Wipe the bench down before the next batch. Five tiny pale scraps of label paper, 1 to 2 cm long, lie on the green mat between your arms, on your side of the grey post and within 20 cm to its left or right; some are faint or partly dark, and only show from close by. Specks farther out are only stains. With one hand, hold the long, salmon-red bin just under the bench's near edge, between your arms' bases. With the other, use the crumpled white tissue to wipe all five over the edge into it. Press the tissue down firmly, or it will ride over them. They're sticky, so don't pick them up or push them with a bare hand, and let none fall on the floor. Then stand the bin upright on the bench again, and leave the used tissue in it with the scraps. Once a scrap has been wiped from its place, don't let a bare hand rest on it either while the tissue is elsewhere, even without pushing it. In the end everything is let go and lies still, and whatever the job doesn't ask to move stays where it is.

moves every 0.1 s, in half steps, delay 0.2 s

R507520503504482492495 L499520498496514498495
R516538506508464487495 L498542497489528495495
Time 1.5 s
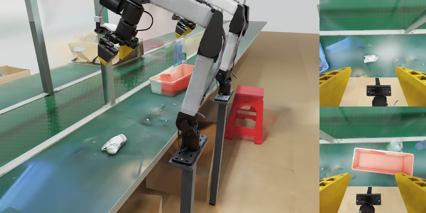C523 R531549618456587521543500590094 L461548462457588520542500591094

R526558509513440479490 L497576495480554492487
R528564510519422478492 L492596491476574492489
R527566508520408477488 L492612491473590489484
R524568508522402478492 L492616491472596487489
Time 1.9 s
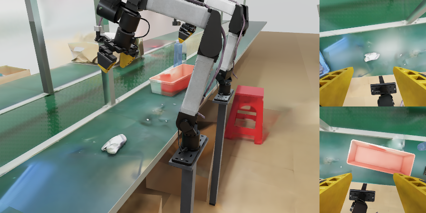C523 R536559620464592514523495597083 L461560460466592519558505581079

R524568510522400478489 L491614494472600490484
R525574512520400477492 L492614491473602492489
R526574514522400476489 L492614488472602490484
R528574517521400474492 L493616483469602490489
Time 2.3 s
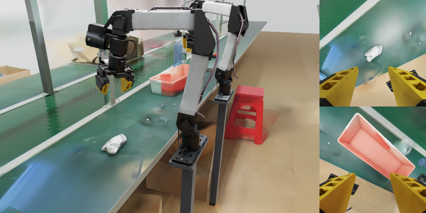C523 R542571621473596506477488596068 L460580459485597517589506544058

R529572519523402473489 L492614481469600490485
R529572519522402471492 L495612482468600488489
R524578518519422478494 L497608488474580491492
R519584518515440483500 L498606489482558495500
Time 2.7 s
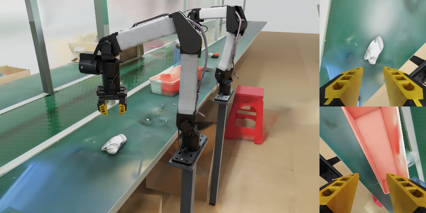C523 R546584623484599503433487573053 L459600456498600507600502497037

R512582514509464489500 L502588492491534497500
R507574510504480492500 L504572495493520497500
R504544507502490496500 L504540499496512498500
R504518502 L504518502499508498500
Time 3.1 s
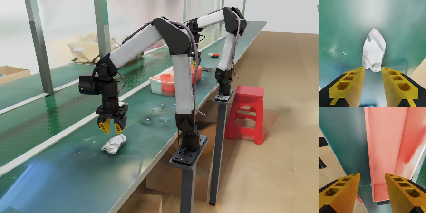C523 R548599625490599506417488554051 L459617454501600500597499475034

R501502504 L499504503
R499500506 L498504504
R499500506 L498504504
R499500506 L498502504
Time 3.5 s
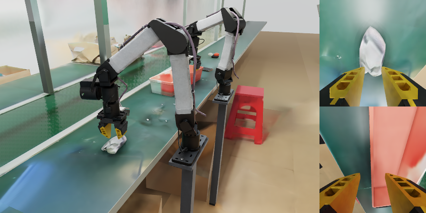C523 R548601625490599505416489553051 L460618454502600499596498473034

R501500504 L499502503
L499502503
hold
hold
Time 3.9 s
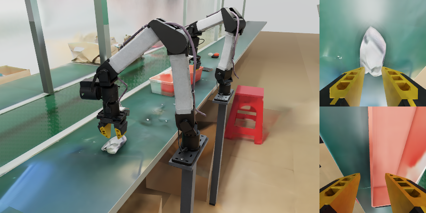C523 R548601625490599506416488552051 L459619454502600499596498472034

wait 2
R497520502 L499508510
R493542504 L500516517
R494566502 L503526515
R496578498495500496500 L506532508
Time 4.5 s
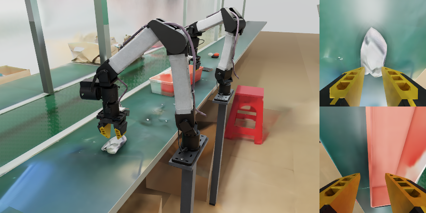C523 R547603627488599508416486552051 L459620456501600499595499470034

R498560497495500496500 L506528501499494498500
R499540496 L504526499499494498500
R498520497 L504522499499494498500
R496516498 L504526499501494497500
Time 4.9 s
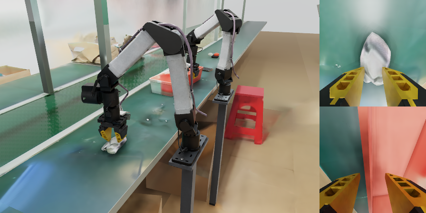C523 R546614627490599506416488552051 L459624457500600499595499469034

R498512497499500498460 L506522498499494496500
R498508497499500498460 L506518498499494496500
R499504496499500498471 L504514499501494497500
R498502497500500500488 L504512499501494497500
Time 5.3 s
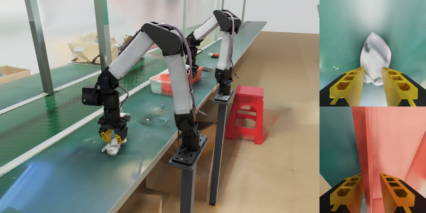C523 R546616627490599506416488552012 L459626457500600499595499469034

R498502497 L504512499501494497500
L506514498501494497500
L506514498501494497500
L506504498499494496500
L506492498499494496500
L504488499501494497540
L500484500500494500540
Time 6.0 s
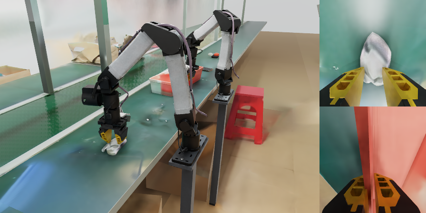C523 R546616627490599506416488552004 L459626457500600499595499470034

L499486488500494500526
L490488478501494502509
R498482497 L485492471
R498464497 L484496465
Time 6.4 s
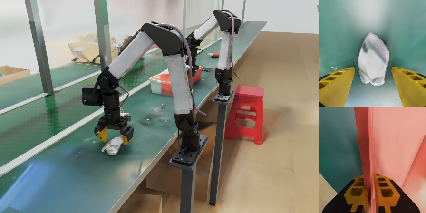C523 R546616627490599506416488552004 L460625457502600499595498470081

R496444501 L485500471
R493428504 L488504479
R485436510506500508496 L489504488
R475446517509500513496 L492502491
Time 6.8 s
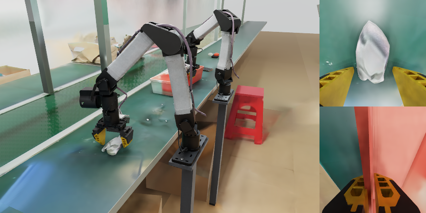C523 R549614625495600502415495552004 L459626453502600499596497471082

R471452522511500517497 L494500492
R470452520511500517497 L494498492
R470452520511500517497 L496498491
R470452520511500517497 L496498491
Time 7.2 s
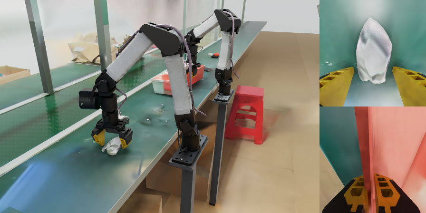C523 R550613625497600501415496552004 L458627453502600499595498470082

R475460517510500515497 L496498493
R484474508506500508497 L496498498
R493490500
hold
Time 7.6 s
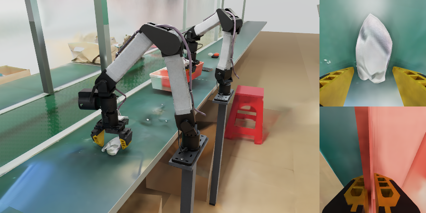C523 R547607627490599506415489552004 L458627452502600499596498472082

hold
hold
hold
hold
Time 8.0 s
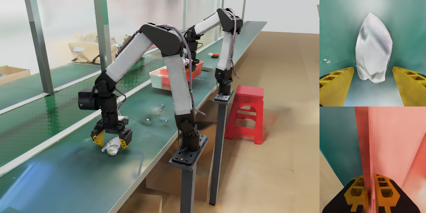C523 R547607627491599506415489552004 L458627452502600499596498472082

hold
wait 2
R496502476500496500497 L497496499
R493502454500494500497 L496496498
R490502403500486500497 L496496498500500500460
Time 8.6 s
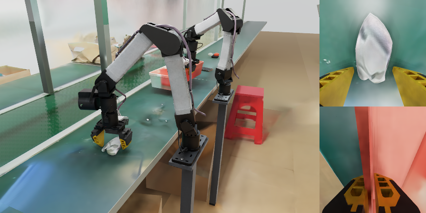C523 R546607627490599506415489552004 L458627452502600499596498472082

R497508360499484498497 L499498498500502500460
R502518335497482495497 L500498500500502500460
R505522335496486493497 L502500499500502500460
R508524343499490491497 L502500499500502500460
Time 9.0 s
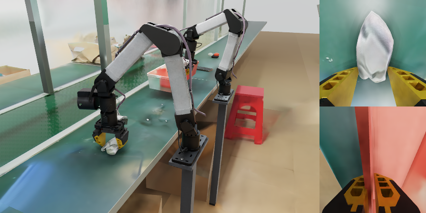C523 R540604607486599505409485538004 L457626451501600499596499472060

R512522350501494490497
R528522358503492491497 L503482501
R542522368504490492497 L503464501
R559522383507476493497 L499444513499498503490
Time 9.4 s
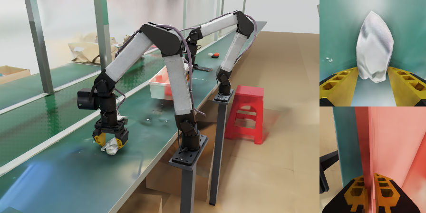C523 R538604577486599500403486521004 L458626451502600499596498471060

R567522395508466494497 L493430526500496507490
R577522403511458495497 L495440557501492512490
R582522407512452497497 L501460584501488512490
R584522410512450499497 L511476599500484507490
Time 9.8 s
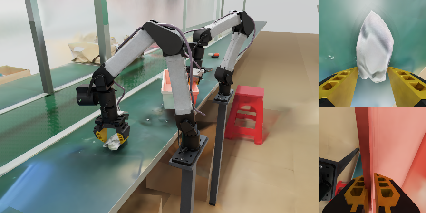C523 R547604553487599495401487496004 L459619454505600499596495472060

R578522412513450501497 L516482600501478504490
R576522413514448503497 L514484599502476506490
R570516407511448505497 L518490599501474504490
R571506402504446509497 L521496599501474502490
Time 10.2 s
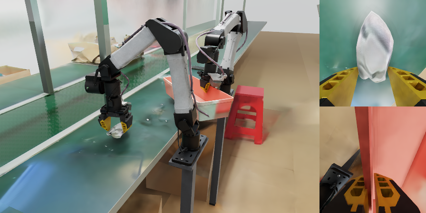C523 R563606535493600494409491460004 L461617470502600499597498474060

R574504402502444511497 L523500598500474500490
R584506410504442509497 L523500598499472498490
R589510414504442509497 L523500598499472498490
R587516415502440511497 L520500588500474500490
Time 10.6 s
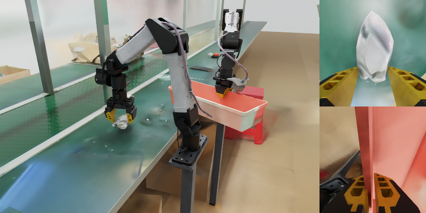C523 R579606517495599491428490432004 L464617486501600499598499481060

R584520417502438511497 L519500574500478500490
R551564444502456511497 L514498546498482501490
R522608468502476511497 L508498523498488501490
R494650499507490510497 L507500510498490501490
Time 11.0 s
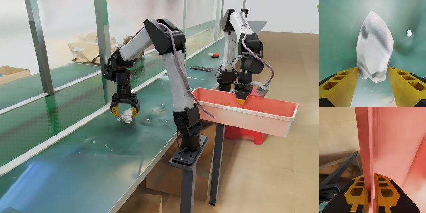C523 R596608502498599487453488413004 L466617498501600499599499489060

R485684534518496512497 L504500507
R481682551522496512497 L504500507
R481662551519498511497 L504500507
R470628549515498512497 L503500505
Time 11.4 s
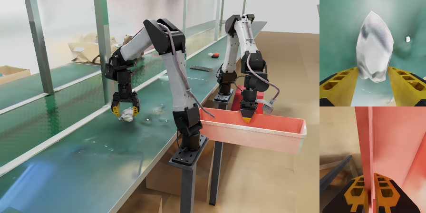C523 R598631497499599484455485412004 L466617499501600499600499493060

R459610550514498510497
R429576567514496510497
R405552581514498510497
R400532581514498510497
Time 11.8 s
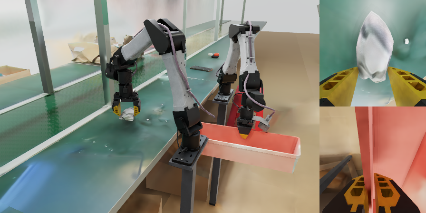C523 R595647499499599484456485411004 L467617500501600499600499494060

R415520571511494509497
R449510549506490508497
R473506535503490508497
R486502529503492508497
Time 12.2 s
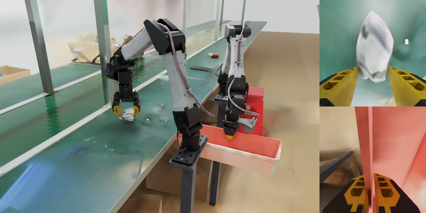C523 R582650507497599489454489412004 L467617500501600499600499494060

R489502527504494507497
R489502527504496507497
R489502527504498507497
R490502524503498505497
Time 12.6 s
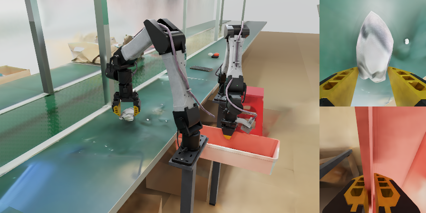C523 R582650507497599489457489411004 L467617500501600499600499494060

R490502514
R492500506
R493500500
hold
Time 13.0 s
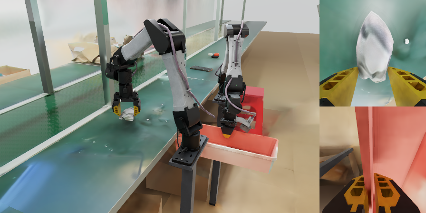C523 R581651510495599491458490410004 L467617500501600499600499494060

hold
hold
hold
hold
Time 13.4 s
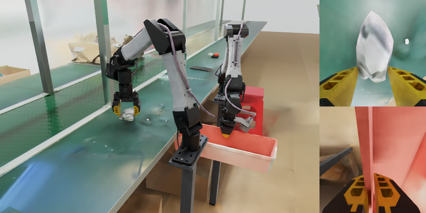C523 R581651510495599490458489410004 L467617500501600499600499494060

hold
L503520501
L508540502
L522560497
L540574488496500493490
L562562480494498492490
L573544480496496493490
L589524481498496497490
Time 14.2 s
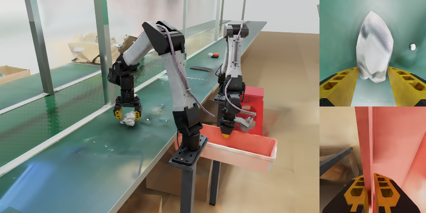C523 R581651510495599490458489410004 L470625501500600499600500492060

L610516481498496494490
L634518480497496488490
L634520477497494485490
L632520474497494485490
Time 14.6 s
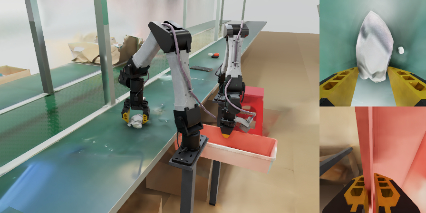C523 R581651510495599490458489410004 L480626501494600499599506491060

L631520472497494485490
L631520472497492485490
L630520471497492485490
L629520469499490484490
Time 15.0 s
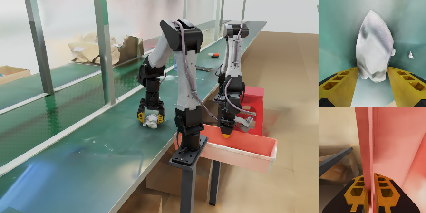C523 R581651510495599490458489410004 L496626501493600499599507490060

L629520466496490483490
L624520465496490483490
L616518465497486481490
L612518463497486481490
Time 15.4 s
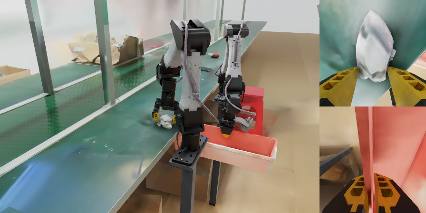C523 R581651510495599490458489410004 L513626500491600500599509487060

L614516462495484479490
L610504462493484478490
L602492462493484478490
L555452475497484485490
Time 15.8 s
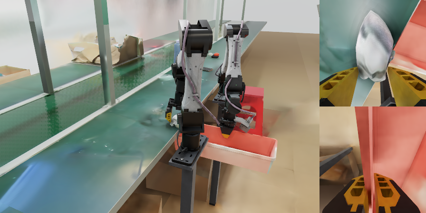C523 R581651510495599490458489410004 L529626498494600499599505487060

L512416497503486491490
L454424546513498494490
L410452582516512494490
L375482584508524497490
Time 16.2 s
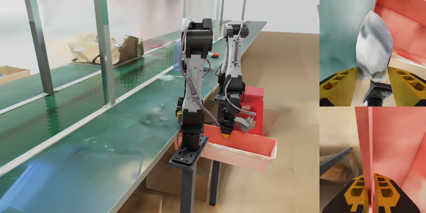C523 R581651510495599490458489410004 L532617496499600495600501491060

L366500580501536497490
L363504580501542497490
L363502583502546499490
L362502581502546499490
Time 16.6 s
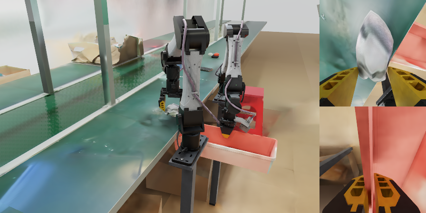C523 R581651510495599490458489410004 L507616514500600497598500482060

L362502581502544499490
L359502580502542499490
L359502580503542501490
L385502563503536501490
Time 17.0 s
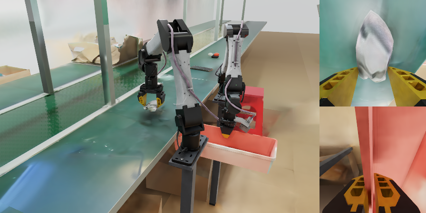C523 R581651510495599490458489410004 L487616527500600497594498466060

L410502546503530501490
L451500521502520499490
L472500509503512501490
L488500496
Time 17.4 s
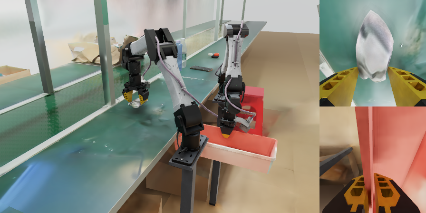C523 R581651510495599490458489410004 L472617537500600498588499452060

L488502493
L488502493
L490502492
L491502494
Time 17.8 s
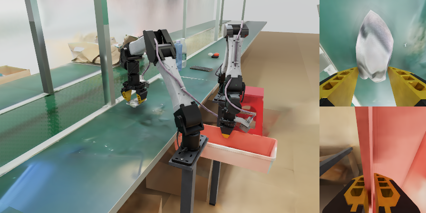C523 R581651510495599490458489410004 L471617538500600498586499449060

L494502494
L498502497
hold
hold
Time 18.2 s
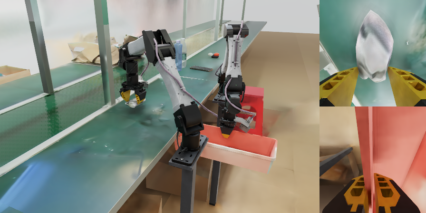C523 R581651510495599490458489410004 L470617537500600498586499450060

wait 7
L506522498
L509542496
L519558489
L529564483
L545546477
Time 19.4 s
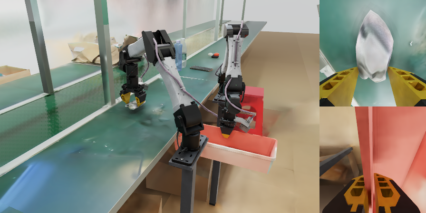C523 R581651510495599490458489410004 L470622536500600498586499450060

L557522474
L580518458
L604520447492498491490
L622522437489498488490
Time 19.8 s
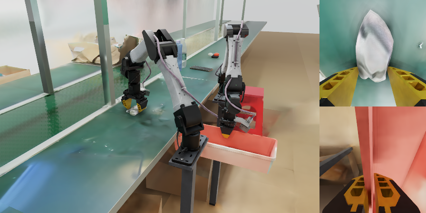C523 R581651510495599490458489410004 L472626534495600503586506449060

L624522441491496487490
L626522440491494487490
L625522438491494487490
L626520437491496487490
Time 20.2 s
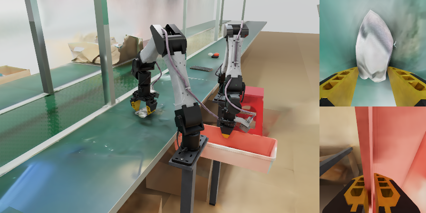C523 R581651510495599490458489410004 L486626526494600502586506449060

L625520435491498487490
L622520435491498487490
L621520433491498487490
L620520431491498487490
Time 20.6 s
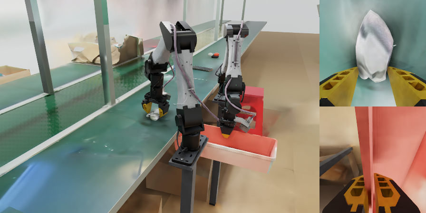C523 R581651510495599490458489410004 L500626519494600502586506449060

L619520430491496487490
L613518431491496487490
L607518433491496487490
L601516435491496487490
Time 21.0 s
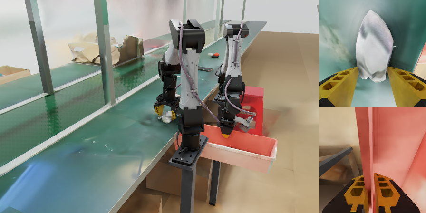C523 R581651510495599490458489410004 L514626512493600502586507449060

L601514435491496487490
L595498436491494487490
L590484440491494487490
L551448468495492489490
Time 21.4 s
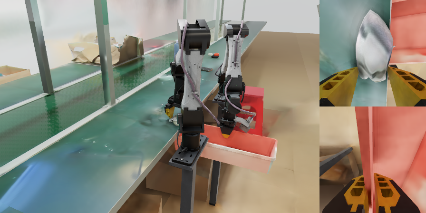C523 R581651510495599490458489410004 L526626505495600501585505448060

L511412509506492494490
R509500513500504500497 L463420573513492498490
R516500528500506500497 L429444625521492498490
R525498541500510500497 L405474634513494501490
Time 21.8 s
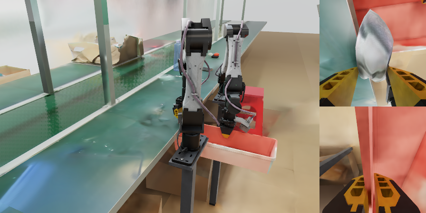C523 R581651510495599490458489410004 L530618500499600492587497451060

R529494543498512501497 L399494626
R534490540496512501497 L399494626504502499490
R532490541497512502497 L397490630506502501490
R532492544497514502497 L395490631506502501490
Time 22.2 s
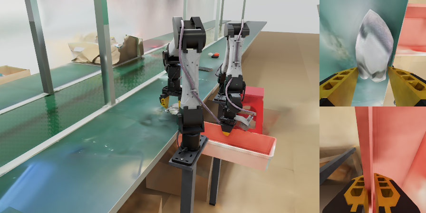C523 R585651519495600492454490412004 L513617522500600495590498457060

R529496543497516502497 L396492632507502503490
R527496540497516502497 L397494630507502503490
R522496536498514504497 L396492628507500503490
R513496520498510504497 L414492606508500502490
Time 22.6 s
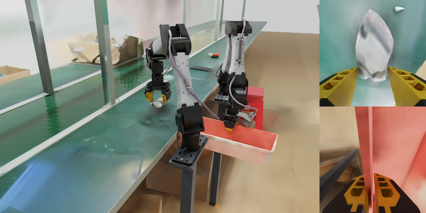C523 R590651527495600492449490415004 L496617543501600495591497459060

R504496507498508504497 L434494585509500503490
R499496498498506504497 L467492548508502504490
R498496497 L487492531509504503490
R499496498 L497490514507502503490
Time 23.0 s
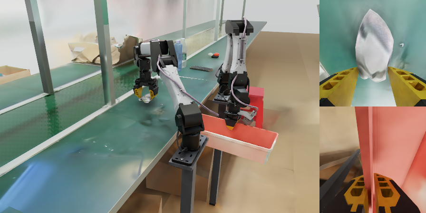C523 R592651530495600492445490417004 L483618556501600495592497461060

R499496498 L499490513
L499490510
L499490510
L499490510
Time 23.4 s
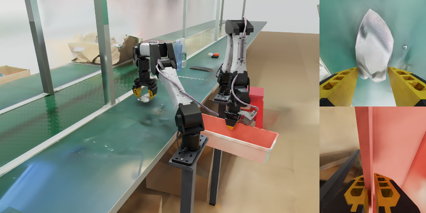C523 R592650530493599491445489417004 L483618556501600496592497460060

L499490510
L501490509
L502494506
hold
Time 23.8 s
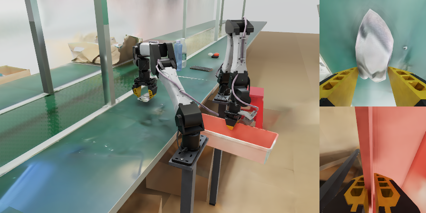C523 R591650529493599491445488418004 L483617557501600497592498460060

hold
L504518499
L509536499
L522556483494500499490
L533550478494500499490
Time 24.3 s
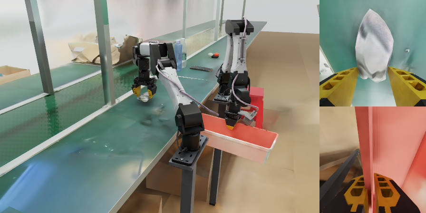C523 R591650530493599491445488417004 L482621559500600500592500460060

L550522474
L567522467
L592524455491500494490
L615526445488498489490
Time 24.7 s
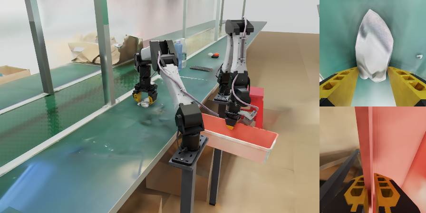C523 R591650530493599491445489417004 L484626558496600503591505459060

L626526440487498487490
L627526439487496487490
L625526438488494486490
L623526436488494486490
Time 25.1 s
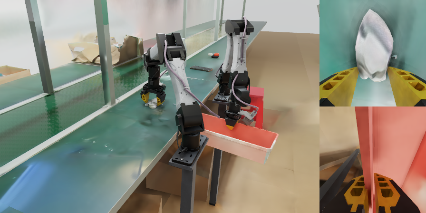C523 R591650530493599491445489417004 L497626553494600503590506457060

L622526435488492486490
L623524432487494487490
L622524430487494487490
L620524431488494489490
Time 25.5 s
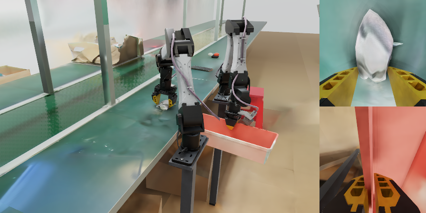C523 R591650530493599491445489417004 L511626547494600503590506457060

L616524432488492489490
L613524429488492489490
L607522430488494489490
L602520429488494489490
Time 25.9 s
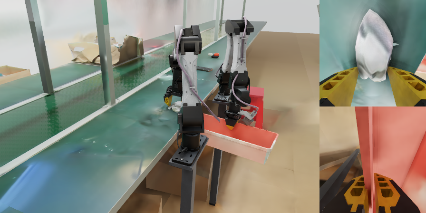C523 R591650530493599491445489417004 L526626542494600503590507458060

L596520431488494489490
L594518432486494490490
L583496437486494490490
L574472441487494492490
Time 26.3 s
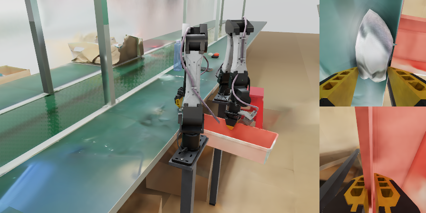C523 R591650530493599491445489417004 L539626536495600503590506458060

L525432444491494494490
L480396456501492497490
L434390445508494497490
L404402432511496498490
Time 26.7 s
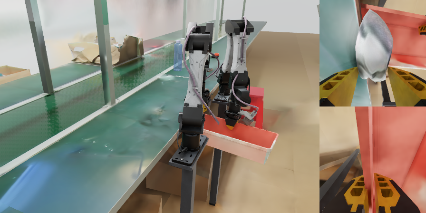C523 R591650530493599491445489417004 L546620527498600494590499457060

L386424406
L386438391496506501490
L389444389496510501490
L391444392498512501490
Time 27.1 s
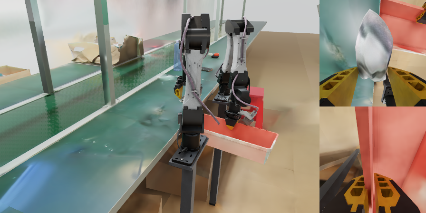C523 R591650530493599491445489417004 L529603516500600499593500462060

L394444393498514501490
L397444393498516501490
L419458412497516499490
L441468434500518500490
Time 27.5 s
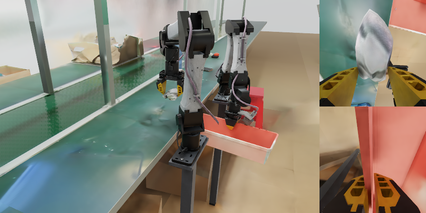C523 R591650530493599491445489417004 L510592499500600499593499463060

L469480465501518502490
L487486485501514502490
L497488492501508502490
L499490491
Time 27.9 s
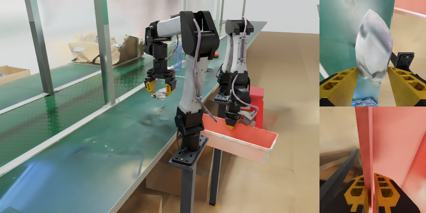C523 R591650530493599491445489417004 L502589492501600498591498458060

L499492491
L497492492
L498492494
L498494497
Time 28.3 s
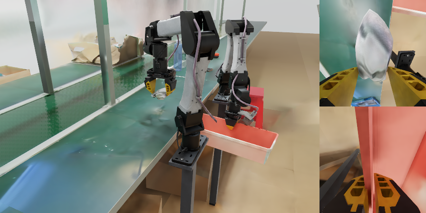C523 R591650530493599491445489417004 L503589492501600498590498456060

L498496497
hold
hold
hold
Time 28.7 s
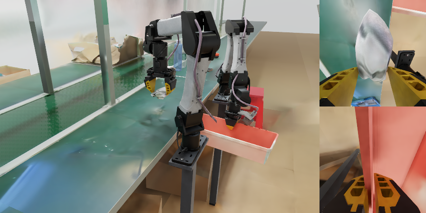C523 R591650530493599491445489417004 L502588491501600498590499456060

hold
R517500486
R535500474
R560500450
R574502427496504501497
R567482428496508501497
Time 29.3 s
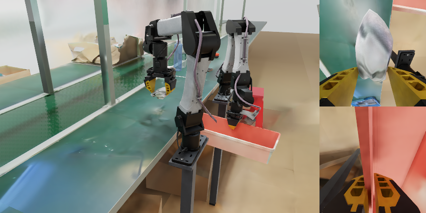C523 R596650529493600493448490415004 L502588491500600498590499456060

R553464443497510502497
R526418461497512502497
R511376466492510503497
R507340457483510500497
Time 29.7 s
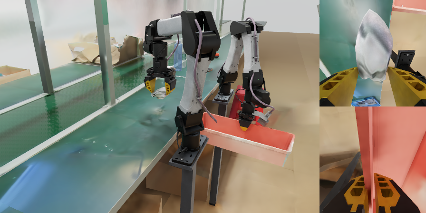C523 R606645523492600497449494414004 L502588491500600498590499456060

R511330444479506497497
R500342447479506497497
R489358459483508500497
R439404478486524500497
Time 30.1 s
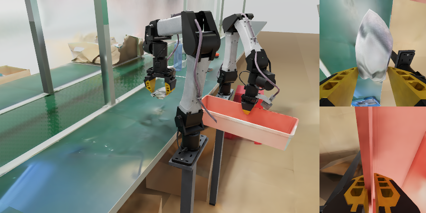C523 R606620522492600496446492416004 L502588491500600498590499456060

R395442487488538501497
R357468499489548502497
R347482516495548503497
R354490533498546504497
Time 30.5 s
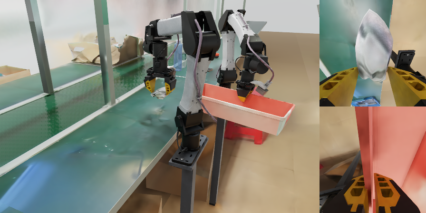C523 R593608522492599493431490429004 L502588491500600498590499456060

R363496544502544503497
R376498552502546503497
R383498555501550502497
R388498559501554502497
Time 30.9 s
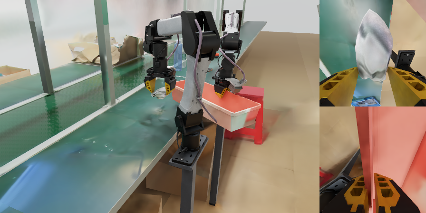C523 R567607530489599496410489458004 L502588491500600498590499456060

R390498559501556502497
R395498556501556502497
R395498551500556500497
R391492546499558503497
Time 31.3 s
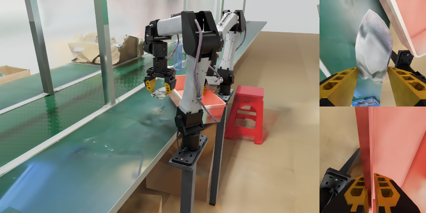C523 R551608542490600501401490490004 L502588491500600498590499456060

R388486541497560507497
R396490536496560508497
R404496536497558507497
R431514522499540506497
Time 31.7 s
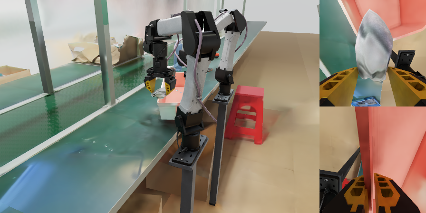C523 R539608549492600504402491517004 L502588491500600498590499456060

R451528509500522507497
R468528500499510506497
R483532504501508502497
R495536511503506498497
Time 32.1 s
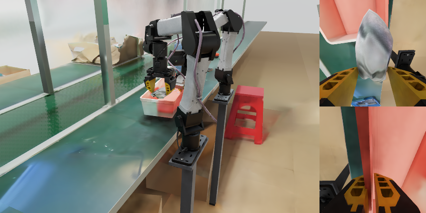C523 R531611551488599503406488532004 L502588491500600498590499456060

R495536511503506498497
R492526510503506498497
R491516508503506498497
R490512507503506498540
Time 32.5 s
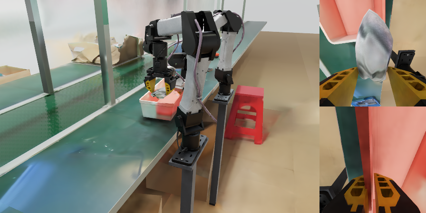C523 R532615551489599504406488532004 L502588491500600498590499456060

R488512508503506498540
R490512507502506499526
R492512506501506497500
R495510503
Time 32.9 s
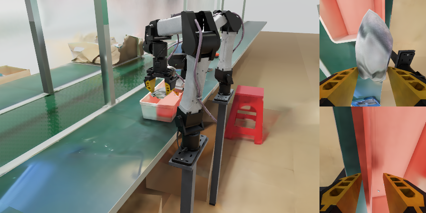C523 R531615552488599505406487532044 L502588491500600498590499456060

R498508501
hold
R496498498
R499482496
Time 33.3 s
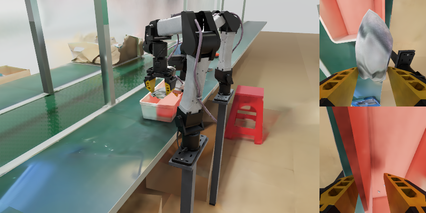C523 R531616553490599506407488534045 L502588491500600498590499456060

R503468493
R511434491
R518406488
R512404485496498508500
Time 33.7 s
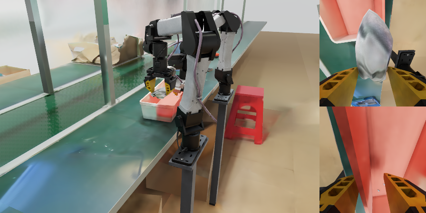C523 R531614553492599508407490535045 L502588491500600498590499456060

R504420481493498512500
R505456487496498508500
R508476490
R507484493
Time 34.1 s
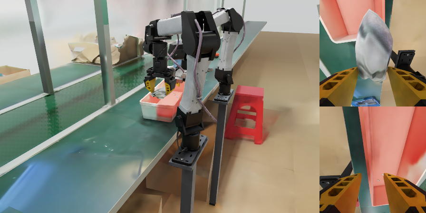C523 R532602552490599506407489536045 L502588491500600498590499456060

R507484493
R506484494498496504500
R506484494498496504500
R503486493
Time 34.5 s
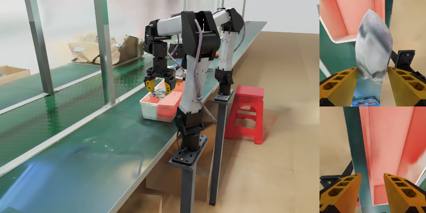C523 R533601552490599506407489536045 L502588491500600498590499456060

R501492494
R502496499
hold
hold
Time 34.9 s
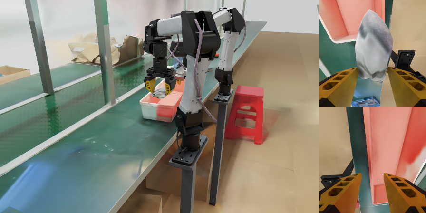C523 R533600551489599505407487535045 L502588491500600498590499456060

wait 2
R507490522 L502504525
R515480543 L505506547500496500490
R529460586 L509514588499492498490
R541450622 L514526621496488498490
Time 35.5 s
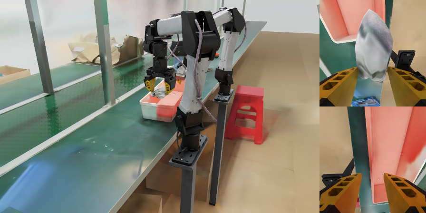C523 R534598553488599505407487535045 L502587493500600499590500457060

R550448640502494499500 L516532639496484498490
R554452637499488496500 L517532640497480499490
R541466605499482496500 L516548624499480498490
R524472575498478497500 L516566610499482498490
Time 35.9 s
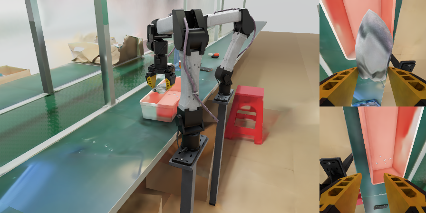C523 R543587577488599507411486543045 L503590514500600498591499460060

R509484535496478498500 L514600563496486498490
R501496512496482498500 L514624532496492498490
R499502498496486498500 L516634499491494497490
R501504497496494498500 L519642482484498494490
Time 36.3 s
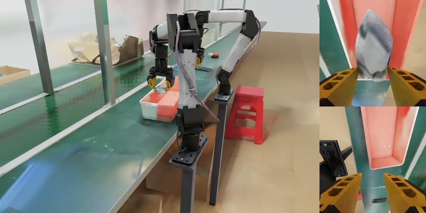C523 R546582586488599507408486537045 L503600530498600505594504466060

R499504498 L520624479484498494490
R499504498 L522602478484500494490
L520568479487500495514
L519548482488500496508
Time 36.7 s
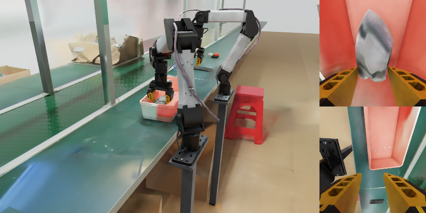C523 R546582586487599506407486535045 L503617530498600503594502467060

L520538484491500497506
L516536484491500497500
L517536482489500498500
L517536482489500498500
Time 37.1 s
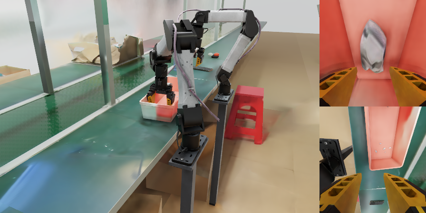C523 R546583586488599505407487535045 L503618530499600502594502467068

L514530486491500497500
L509500492
L503468498
L501418502
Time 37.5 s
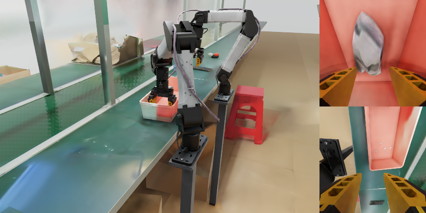C523 R545583586488599505407487535045 L505622528500600498594499467068

L497370517507500503500
L492336532517500503500
L492320534521500505500
L493346529521502505500
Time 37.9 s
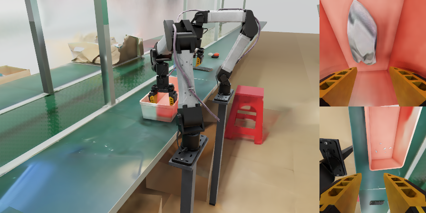C523 R545583586488599505407487535045 L506611524503599489594494468068

L495380525521502505500
L496424515517502503500
L498448511514502503500
L498460508512502504500
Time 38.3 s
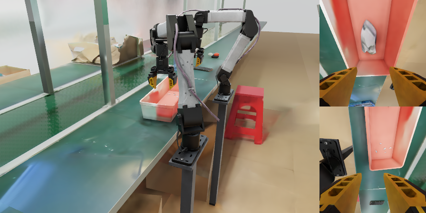C523 R545583586488599505407487535045 L505594528501600493594496467068

L497460507512502504500
L497460507512502504500
L497460507512502504500
L499466506511502502500
L499474503508502502500
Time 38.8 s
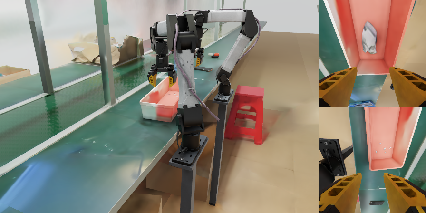C523 R545583586488599505407487535045 L505592528501600495595497467068

L500488500
hold
hold
hold
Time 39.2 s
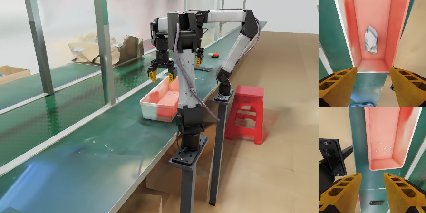C523 R545583586488599505407487535045 L505589529500600499594500467068

hold
hold
hold
hold
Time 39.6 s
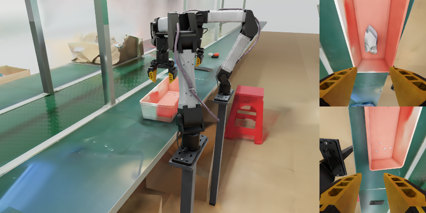C523 R545583586488599505407487535045 L505589529500600499594500467068

hold
hold
hold
hold
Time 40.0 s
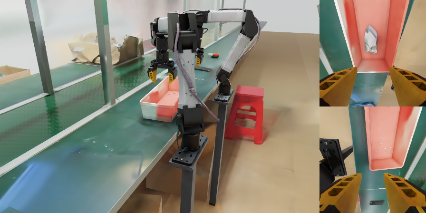C523 R545583586488599505407487535045 L505589529500600499594500467068

hold
hold
hold
hold
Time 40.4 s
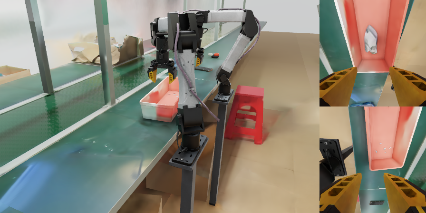C523 R545583586488599505407487535045 L505589529500600499594500467068

done
